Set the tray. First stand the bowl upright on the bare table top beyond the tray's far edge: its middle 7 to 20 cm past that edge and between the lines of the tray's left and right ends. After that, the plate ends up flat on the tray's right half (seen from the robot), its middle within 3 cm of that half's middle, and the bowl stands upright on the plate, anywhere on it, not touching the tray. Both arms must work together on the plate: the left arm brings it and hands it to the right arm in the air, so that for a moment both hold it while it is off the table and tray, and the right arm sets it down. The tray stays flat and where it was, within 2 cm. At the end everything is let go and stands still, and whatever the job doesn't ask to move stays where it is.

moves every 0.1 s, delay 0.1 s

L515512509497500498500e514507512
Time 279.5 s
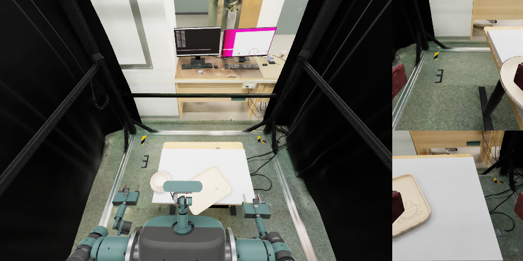C550 R591781340503537593600502496086e586760199 L380789362498534594600501501086e384775222

R499502500 L557530530490502492500e544519541
R499502500 L596528546487506489500e564521565
R500502499 L588507541491507492500e552511556
R500502499 L542494521498504496500e524503528
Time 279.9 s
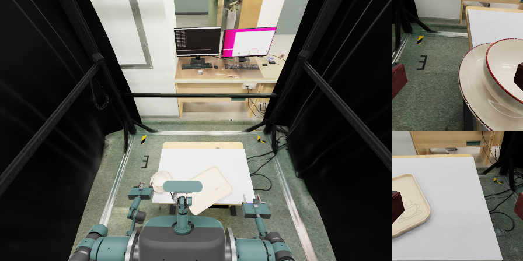C550 R591781340503537593600502496086e586760199 L402801372505547588600493498086e400781236

L508495506
L501497501
L502497501
L501497501
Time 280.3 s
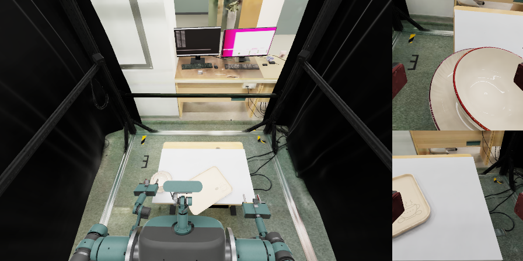C550 R591781340503537593600502496086e586760199 L412799377509549587599490495086e406781243

L501497501
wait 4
L500504503500500500480
L500509505500500500480
L500510506500500500475
L500510507500500500480
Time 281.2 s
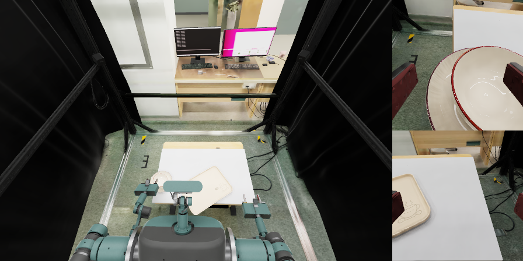C550 R591781340503537593600502496086e586760199 L413801378510548587599490495063e406782243

L500510507500500500482
L500510507500500500487
L501509507500500500488
L501509507500500500492
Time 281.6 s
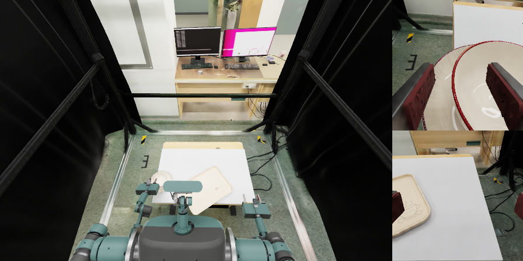C550 R591781340503537593600502496086e586760199 L413806381510548587599490495038e405782246

L500510508500500500491
L500509507500499500493
L500505504500499500471
L500501501500500500472
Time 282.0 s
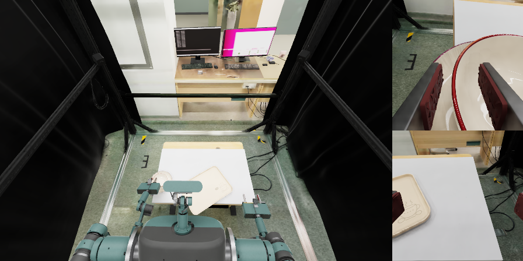C550 R591781340503537593600502496086e586760199 L413810384509549587599490495020e406782248

L500500500500500500488
L500500500500500500495
L500499500500500499495
L500500501500500499495
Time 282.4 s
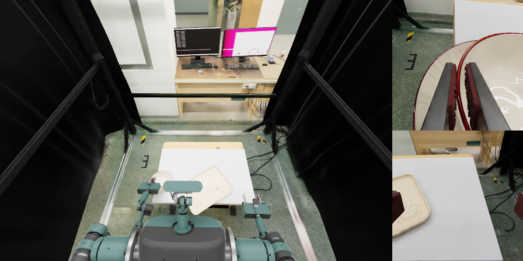C550 R591781340503537593600502496086e586760199 L413810384509549587599490495006e406782248

L500486501
L501470502
L510463514
L518463524
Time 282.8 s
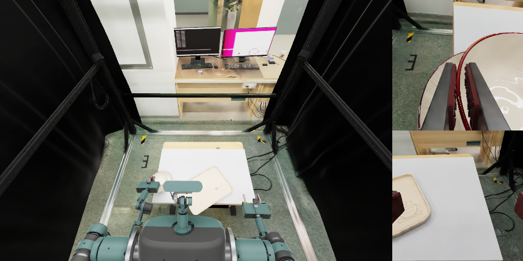C550 R591781340503537593600502496086e586760199 L414803385509550586599490495006e407782251

L519467525
L517473522
L509486512
L503494504
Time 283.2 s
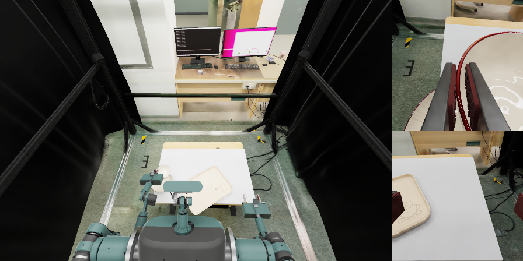C550 R591781340503537593600502496086e586760199 L421791394509549587599490495006e413782262

hold
hold
hold
hold
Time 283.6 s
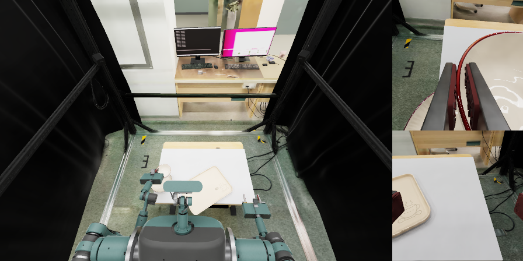C550 R591781340503537593600502496086e586760199 L421791394509549587599490495006e414781263

L502501503e500500502
L508504512501501501494e500500509
L514508522e500499517
L519511530501501501495e501497525
L524514535501502501494e501496530
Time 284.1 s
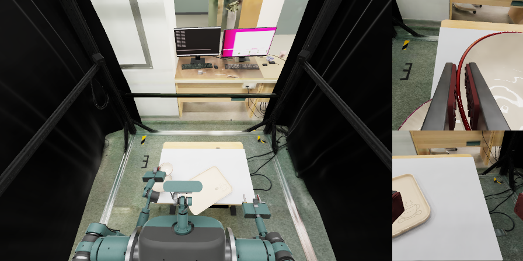C550 R591781340503537593600502496086e586760199 L425793399510549587599490494006e414781267

L527514539501503501495e501494534
L528515540501503500494e502491537
L527516537500503500495e502490535
L525515533500504500495e501489533
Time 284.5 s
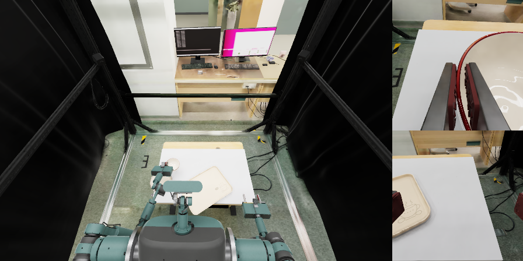C550 R591781340503537593600502496086e586760199 L438802416513549586599491490006e415778282

L522514528500504499495e501489529
L518512522e501489525
L514508517499502499495e501491520
L508504510e501494512
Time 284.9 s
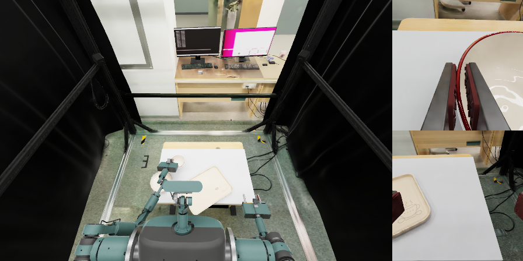C550 R591781340503537593600502496086e586760199 L447808427517549585598490485006e416774293

L503500504e500498504
hold
hold
hold
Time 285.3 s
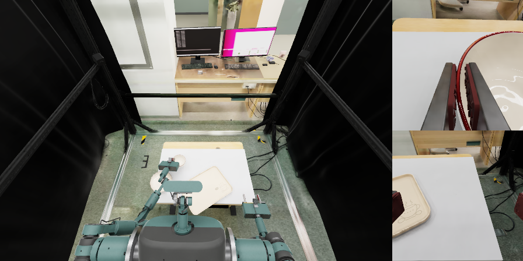C550 R591781340503537593600502496086e586760199 L449809428519549585598490485006e416773296

hold
L500505501
L501509502
L500509502
L500507501
L500504500500500500516
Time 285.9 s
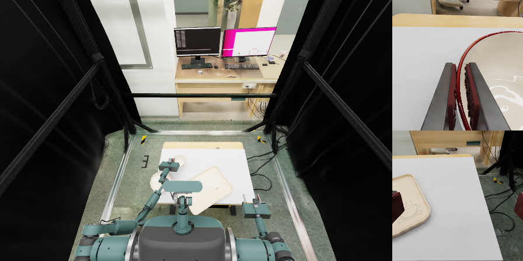C550 R591781340503537593600502496086e586760199 L449812429518549585598490485006e416772297

L500501500500500500516
L500500500500500500508
hold
hold
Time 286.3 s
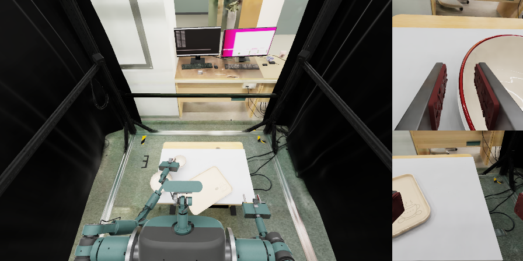C550 R591781340503537593600502496086e586760199 L449812429519549585598489485021e416772296

hold
L498485496
L497470491
L491468481
L483468473
L479470469500500500505
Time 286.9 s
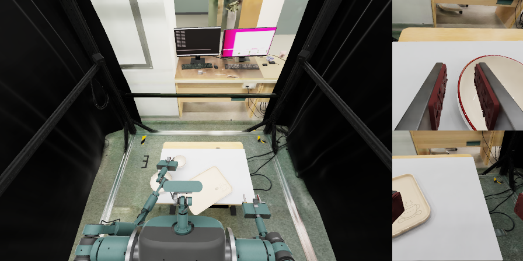C550 R591781340503537593600502496086e586760199 L446799424519548586598489485021e414775292

L478470470500500500505
L478472469
L479471469
L481473473
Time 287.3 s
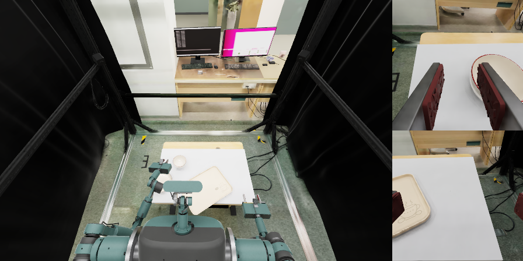C550 R591781340503537593600502496086e586760199 L437787413518548586598490485026e409780284

L483478475
L491488487
L498499497
hold
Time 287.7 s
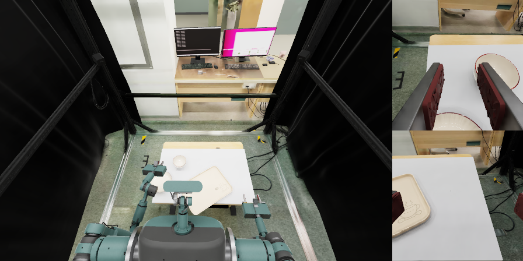C550 R591781340503537593600502496086e586760199 L430777404518548586598489485026e407782279

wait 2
L493512491496497494500e502502490
L476540467487489479500e508504465
L458567438479479465500e514503438
L450573418476473462500e517497426
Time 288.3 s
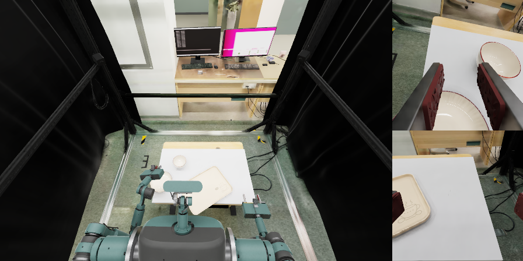C550 R591781340503537593600502496086e586760199 L422789394520555581594467500026e408782271

L453562416479474468500e516491432
L469538441487482481500e511491454
L489514475495493493500e505495482
L498503495
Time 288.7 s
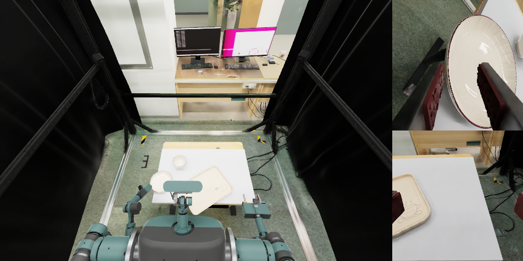C550 R591781340503537593600502496086e586760199 L406810366519567571570440538026e413780247

hold
hold
hold
L501503503
L501507506
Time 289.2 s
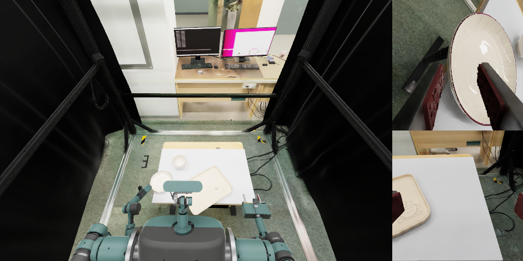C550 R591781340503537593600502496086e586760199 L406810366519567571569439539026e413780247

L500509507
L500509507
L501508507
L501508507
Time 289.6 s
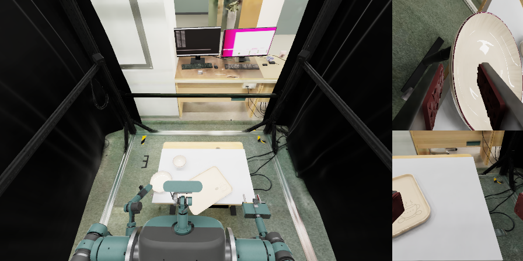C550 R591781340503537593600502496086e586760199 L406814369519567571569439538026e413780248

L501509507
L501509506
L502509506500500499494
L502509507500500500494
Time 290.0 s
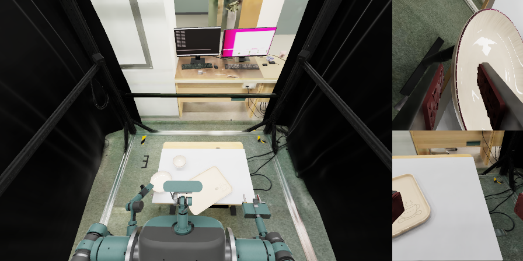C550 R591781340503537593600502496086e586760199 L407818372520567571569439538024e412781250

L500505504500500500477
L500501501500500500479
L500500500500500500494
hold
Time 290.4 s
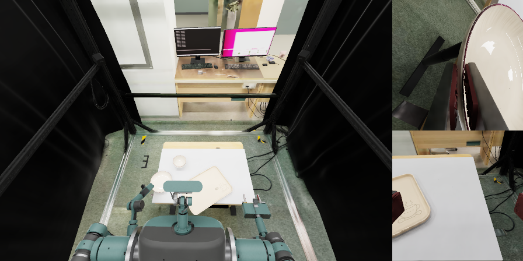C550 R591781340503537593600502496086e586760199 L407821373520568571569439539005e411781251

hold
hold
L501486500
L502472500
L516464504
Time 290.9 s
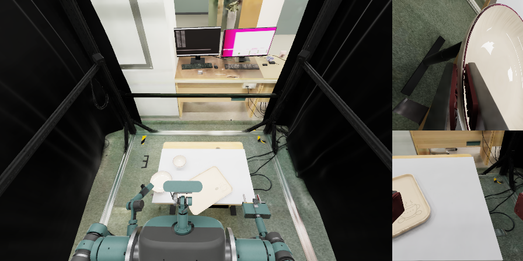C550 R591781340503537593600502496086e586760199 L407819372520568570570440539005e412781251

L530462507
L529469507
L525476505
L513488502
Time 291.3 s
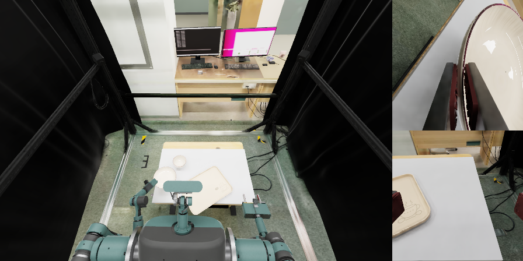C550 R591781340503537593600502496086e586760199 L417804374520568571570440538005e423778256

L504496501
hold
hold
hold
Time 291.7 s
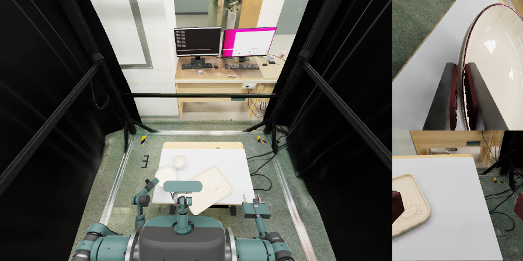C550 R591781340503537593600502496086e586760199 L420801375520568571570440539005e426776258

L507499504e500500503
L527498512500503498496e500500509
L552497521501508496496e499501516
L574495527502511495496e498501523
L590493526502514496496e498500528
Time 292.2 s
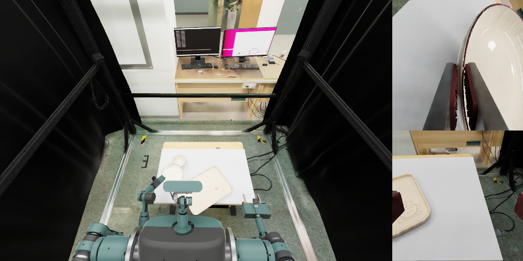C550 R591781340503537593600502496086e586760199 L432801379525567570570437535005e426776261

L598494519501515497496e498499532
L599497511501515499496e498497533
L593501502501515502496e499495533
L584506495501515503496e499494532
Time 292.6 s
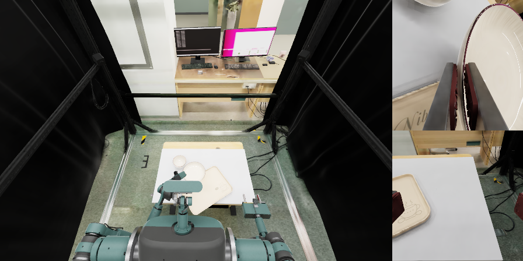C550 R591781340503537593600502496086e586760199 L474799387543564563572433519005e426776274

L567510492501512504496e499493529
L551512491501509505496e499493525
L534511493501507505496e500494518
L518507496500504503496e500496511
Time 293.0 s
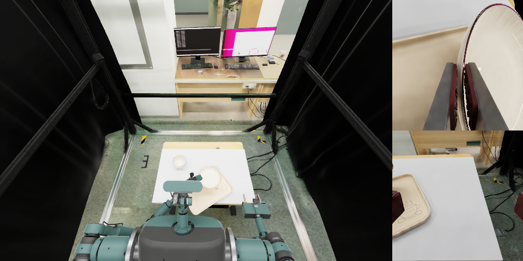C550 R591781340503537593600502496086e586760199 L505804382550567554578438504005e425773286

L506501499e500499504
hold
hold
hold
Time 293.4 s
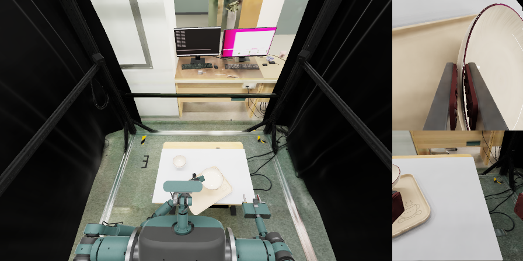C550 R591781340503537593600502496086e587761200 L508805381550568553580439502005e425773288

hold
R497503503499500502500e500504504
R489511512497501509500e501514515
R477521523495502517500e502524529
R466527532492502523500e502532543
R457527538489502526500e502534555
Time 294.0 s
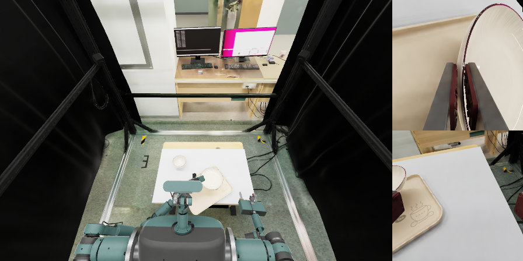C550 R584788346497542591598521493086e587767209 L508805381550568553580439502005e425773288

R450525541487502526500e503533565
R448522540485501523500e503527569
R449516538484500519500e503521573
R456510532485500515500e503513569
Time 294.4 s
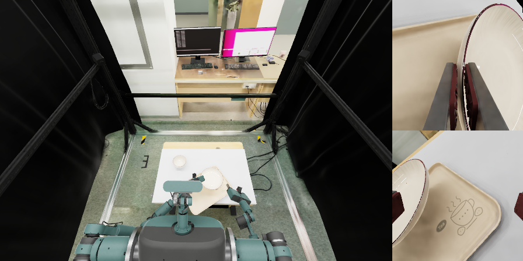C550 R566798361482554582585551484086e589780232 L508805381550568553580439502005e425773288

R466504524487500511500e502506557
R477502518489500507500e501502546
R488500511494500503500e501500527
R495499504e500500510
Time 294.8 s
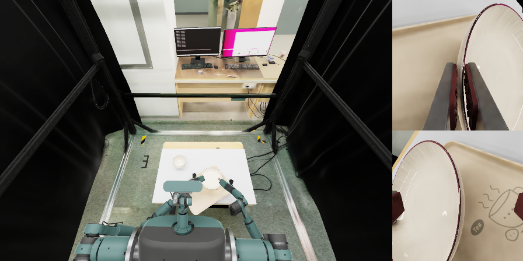C550 R550802373471566569574562472086e590783257 L508805381550568553580439502005e425773288

hold
hold
hold
hold
R500502501500500500466
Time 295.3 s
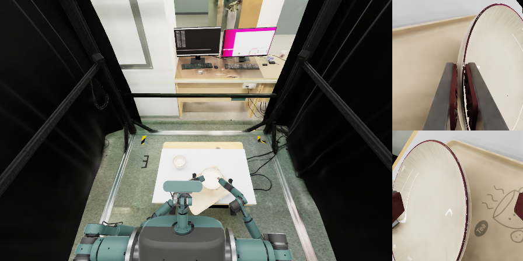C550 R549801373471567569573562472086e590783259 L508805381550568553580439502005e425773288

R499503501500500500466
R499503500500500500480
R499504501500500500495
R499504501
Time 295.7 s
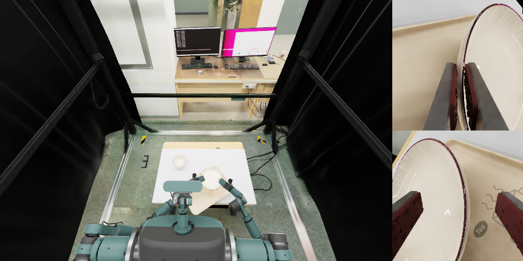C550 R549803374471567569573562471055e590783259 L508805381550568553580439502005e425773288

R499502500
R499502500500500500465
R499503501500500500465
R499504501500500500479
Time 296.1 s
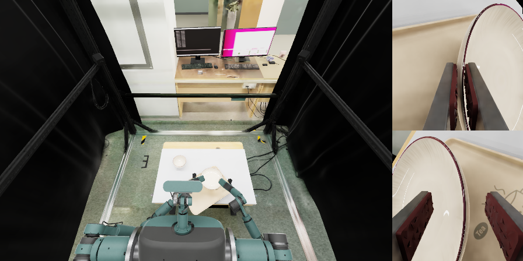C550 R548804374471567569573562472031e590783259 L508805381550568553580439502005e425772288

R498503501500500500495
R498503500
R499502500
R500501500500500500480
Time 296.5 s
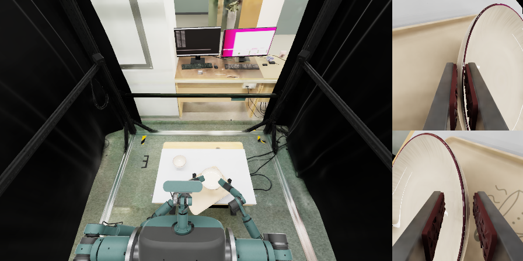C550 R548805375471567569573562472021e589783259 L508805381550568553580439502005e425772288

R500500500500500500480
R501500500500500500494
hold
Re495501499
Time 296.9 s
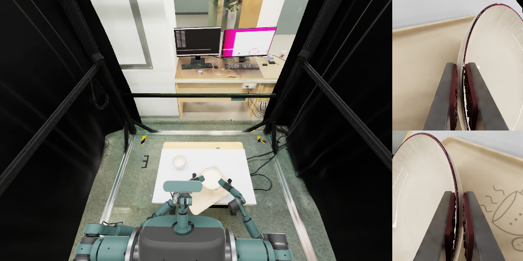C550 R548805375471567569574561472004e590783259 L508805382550568553580440502005e425772289

Re495501499
hold
hold
hold
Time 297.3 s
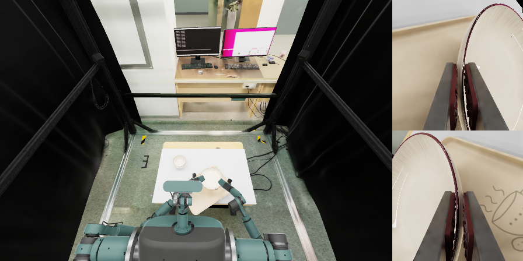C550 R548805375471567569574561472004e589783259 L508805382550568553580440502005e425772289

hold
L500500500500500500524
L500500500500500500524
L499500500500500500513
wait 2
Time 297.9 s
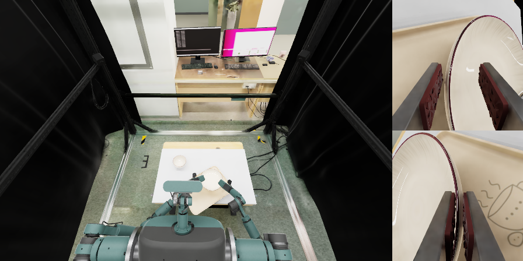C550 R548808373471568567574560470004e588783258 L509804382551567553579439502028e426772289

hold
R502504500 L499499499
R505509499 L498497497
R506512498 L497496497
R507512498 L497496497
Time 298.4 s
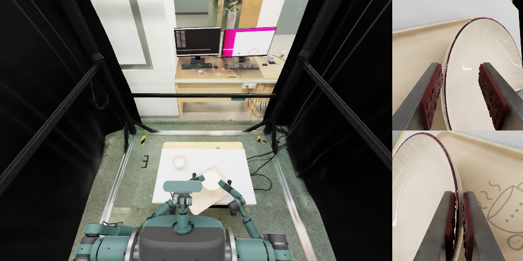C550 R549809373471568568574561471004e589783257 L508803381551567554579438502028e425773288

R507511498 L497497497
R506511499 L497497497
R506512499 L497497496
R507512498 L497497496
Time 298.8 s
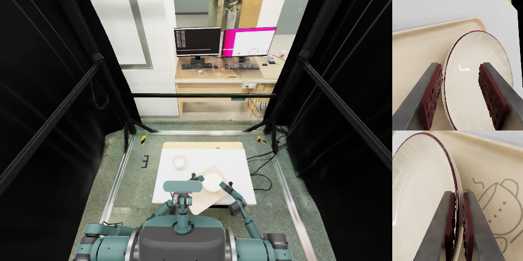C550 R551814372471568567574561471004e591783255 L507801380551567554579438502028e425773287

R507512498 L496497496
R507511498 L497496497
R504509499 L497497497
R501509500 L497497497
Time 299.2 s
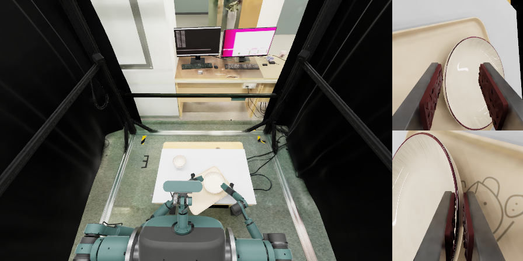C550 R554819372471568567574561471004e593783253 L506800379551567554579438502028e424774286

R500505500500500500516 L498498498
R500502500500500500516
R500501500500500500508
hold
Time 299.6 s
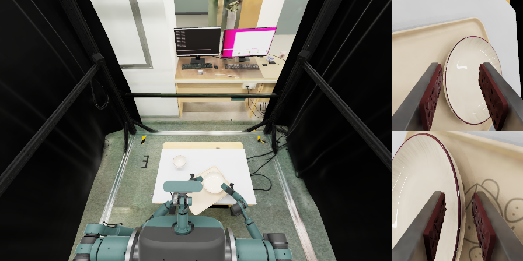C550 R554820372471567568574561472020e593783252 L505799378551567554579438502028e424774286

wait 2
R505489489500500500507 L491490508
R510478479500500500507 L482480516
R513471474500500500532 L476473522
R514468469500500500530 L473470525
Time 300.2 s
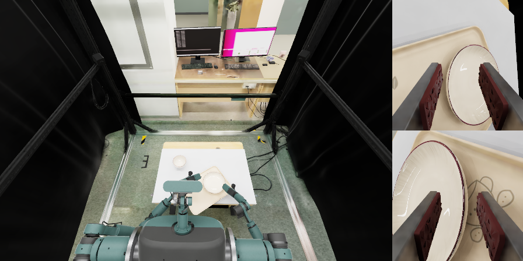C550 R557813367470566569573562472033e595782248 L500794382551567553579439502028e423773290

R513466470500500500540 L473469526
R514469470499500500530 L474469525
R508483483500500500517 L485482514
R502496496 L496495504
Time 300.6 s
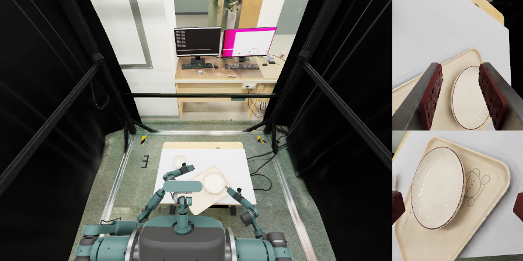C550 R562800356470567568573562472085e600780240 L490783392551567553579439502028e420770299

hold
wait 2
L491508509503498503500e493503501
L465524530511494512500e473508505
L436537549520492522500e451511509
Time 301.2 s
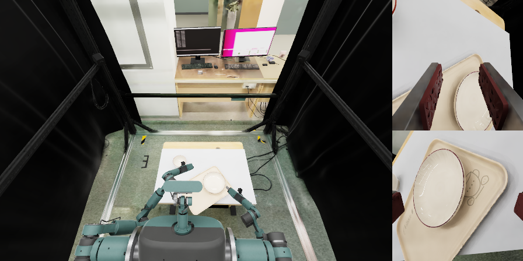C550 R563799355470566569573562472086e600780239 L486783397547567558581442501028e415771301

L420536556526495528500e437509511
L421530550527501529500e434504510
L435523536522505525500e442500507
L460514519512505516500e463498504
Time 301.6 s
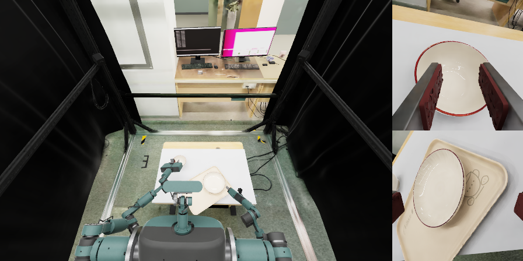C550 R563799355470566569573562472086e600780239 L455798418521553582597478489028e393774305

L483506507504502507500e485498502
L497500501
hold
hold
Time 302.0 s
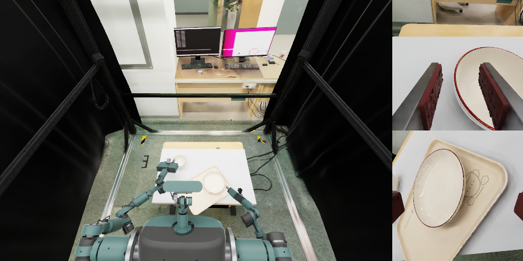C550 R563799355470566569573562472086e600780239 L448801422519549585598489485028e385773306

hold
L501505503
L502510506
L503510507
L502510507
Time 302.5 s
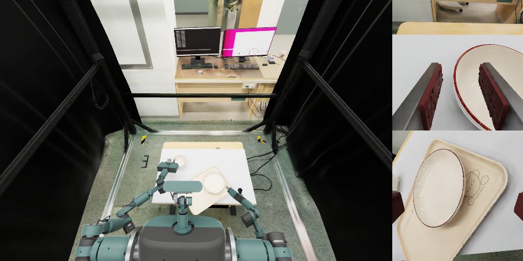C550 R563799355470566569573562472086e600780239 L448803423519549585598489485028e386773306

L502510507e514502497
L502510507e516502496
L503511507
L502510507
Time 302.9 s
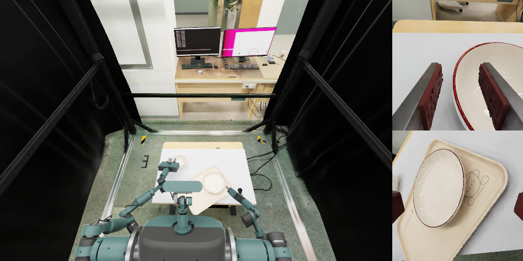C550 R563799355470566569573562472086e600780239 L449808426519549585598490485028e391773306

L502510507
L502509508
L501506504500500500472
L501500501501500500472e506501497
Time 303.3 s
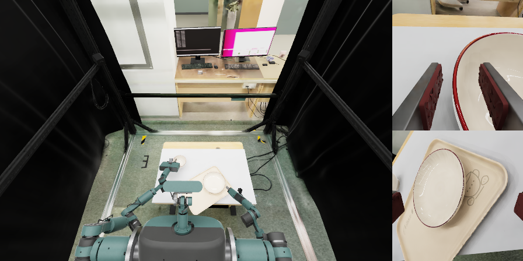C550 R563799355470566569573562472086e600780239 L450813429518549585598490485021e394772307

L500500500500500500487e505502497
L500500500500500500494
L500500500500500500494
L500500500500500500494
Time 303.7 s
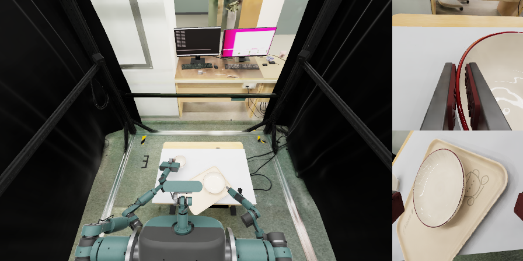C550 R563799355470566569573562472086e600780239 L449813429518549585598490485007e395772307

L501485500
L502471499
L515464493
L526465488
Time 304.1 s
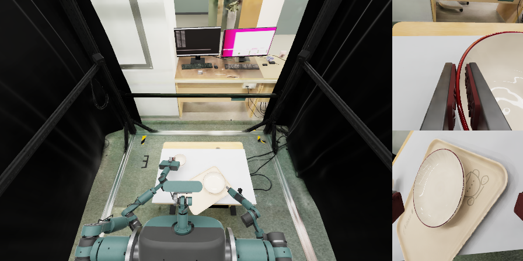C550 R563799355470566569573562472086e600780239 L451805428518549585598491485007e395772307

L528469487e523501494
L523476489e524501493
L512488494
L503497498
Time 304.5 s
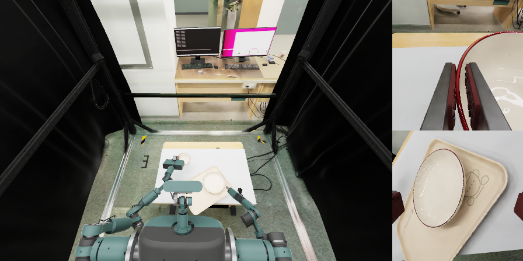C550 R563799355470566569573562472086e600780239 L461793424518549585598490485007e402772306

hold
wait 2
L523503495500505500494e505498501
L579510477499518499494e518494504
L631513451499531499494e530489506
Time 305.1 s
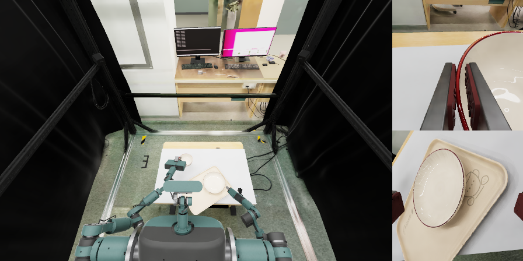C550 R563799355470566569573562472086e600780239 L465794422520549585598490482007e403772306

L648512431500536499494e537485507
L623509429501531500494e533485505
L574504451501520500494e522489503
L527500481501508500494e508496501
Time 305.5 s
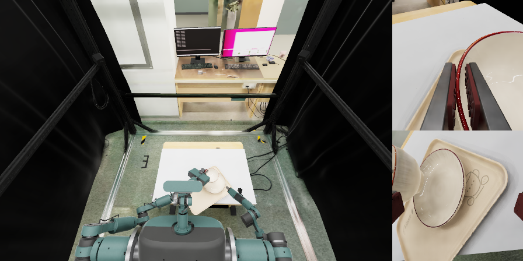C550 R563799355470566569573562472086e600780239 L523799393560549564577489437007e417766308

L505500497
hold
hold
hold
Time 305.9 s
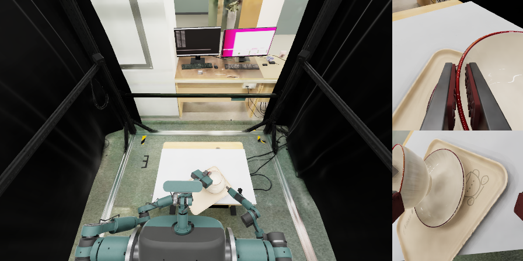C550 R563799355470566569573562472086e600780239 L527800390562549562574490433007e419765308

hold
L500505500
L500511499
L500513498
L501513498e513507481
L501512498e515506478
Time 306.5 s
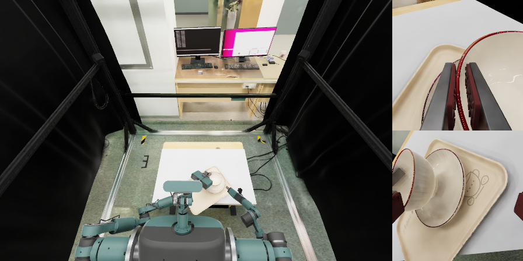C550 R563799355470566569573562472086e600780239 L527804390562548562574491433007e420766306

L501513496
L501512498
L500509500
L500504500500500500516e506501494
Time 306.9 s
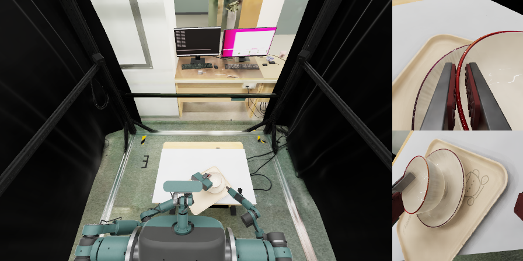C550 R563799355470566569573562472086e600780239 L527809389562549562574490433007e424768301

L500501500500500500516e505501494
L500500499499500500508
hold
hold
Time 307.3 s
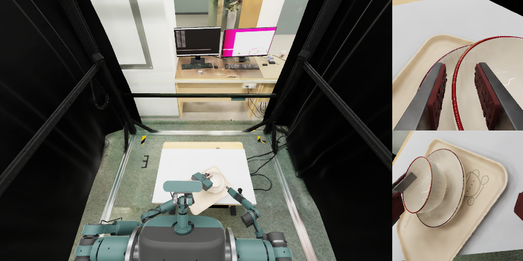C550 R563799355470566569573562472086e600780239 L528809389562548561574489433022e425768299

hold
L497485497500500500512
L493470494500500500512
L481469489500500500522
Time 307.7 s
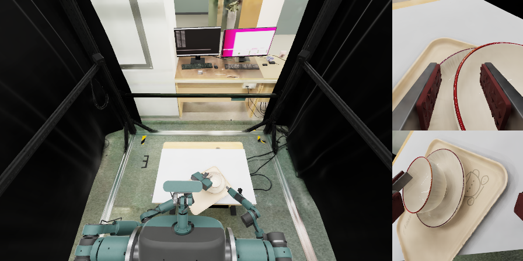C550 R563799355470566569573562472086e600780239 L527804389562548562574490433032e423769299

L471469485500500500519e478518485
L466472484499500500525e480518480
L464476483499500500519
L468476485500500500520
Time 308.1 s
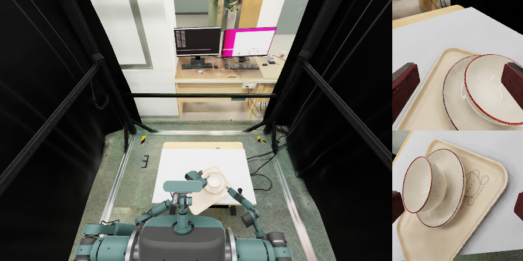C550 R563799355470566569573562472086e600780239 L514790384562548562574490434068e414775295

L472482486499500500514
L485491492e496505490
L497499498e505502491
L501500498
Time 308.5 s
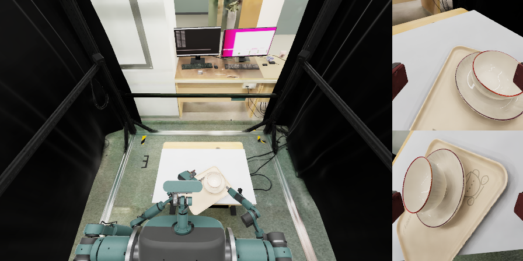C550 R563799355470566569573562472086e600780239 L504783380562548562574490434085e407778292

hold
hold
hold
hold
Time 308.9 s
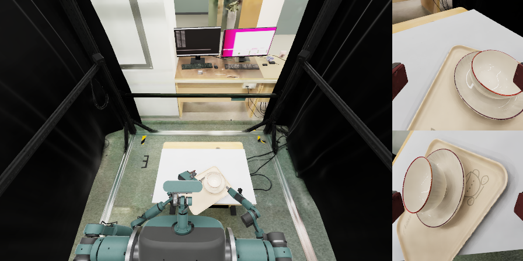C550 R563799355470566569573562472086e600780239 L505784380562548562574489434085e408778291

hold
hold
hold
hold
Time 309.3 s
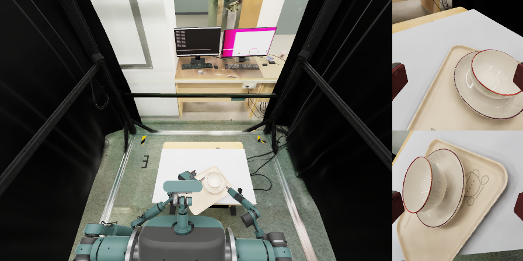C550 R563799355470566569573562472086e600780239 L505784380562548562574489434085e408778291

hold
hold
hold
hold
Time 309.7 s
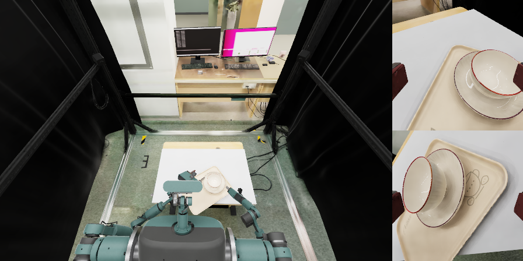C550 R563799355470566569573562472086e600780239 L505784380562548562574489434085e408778291

done
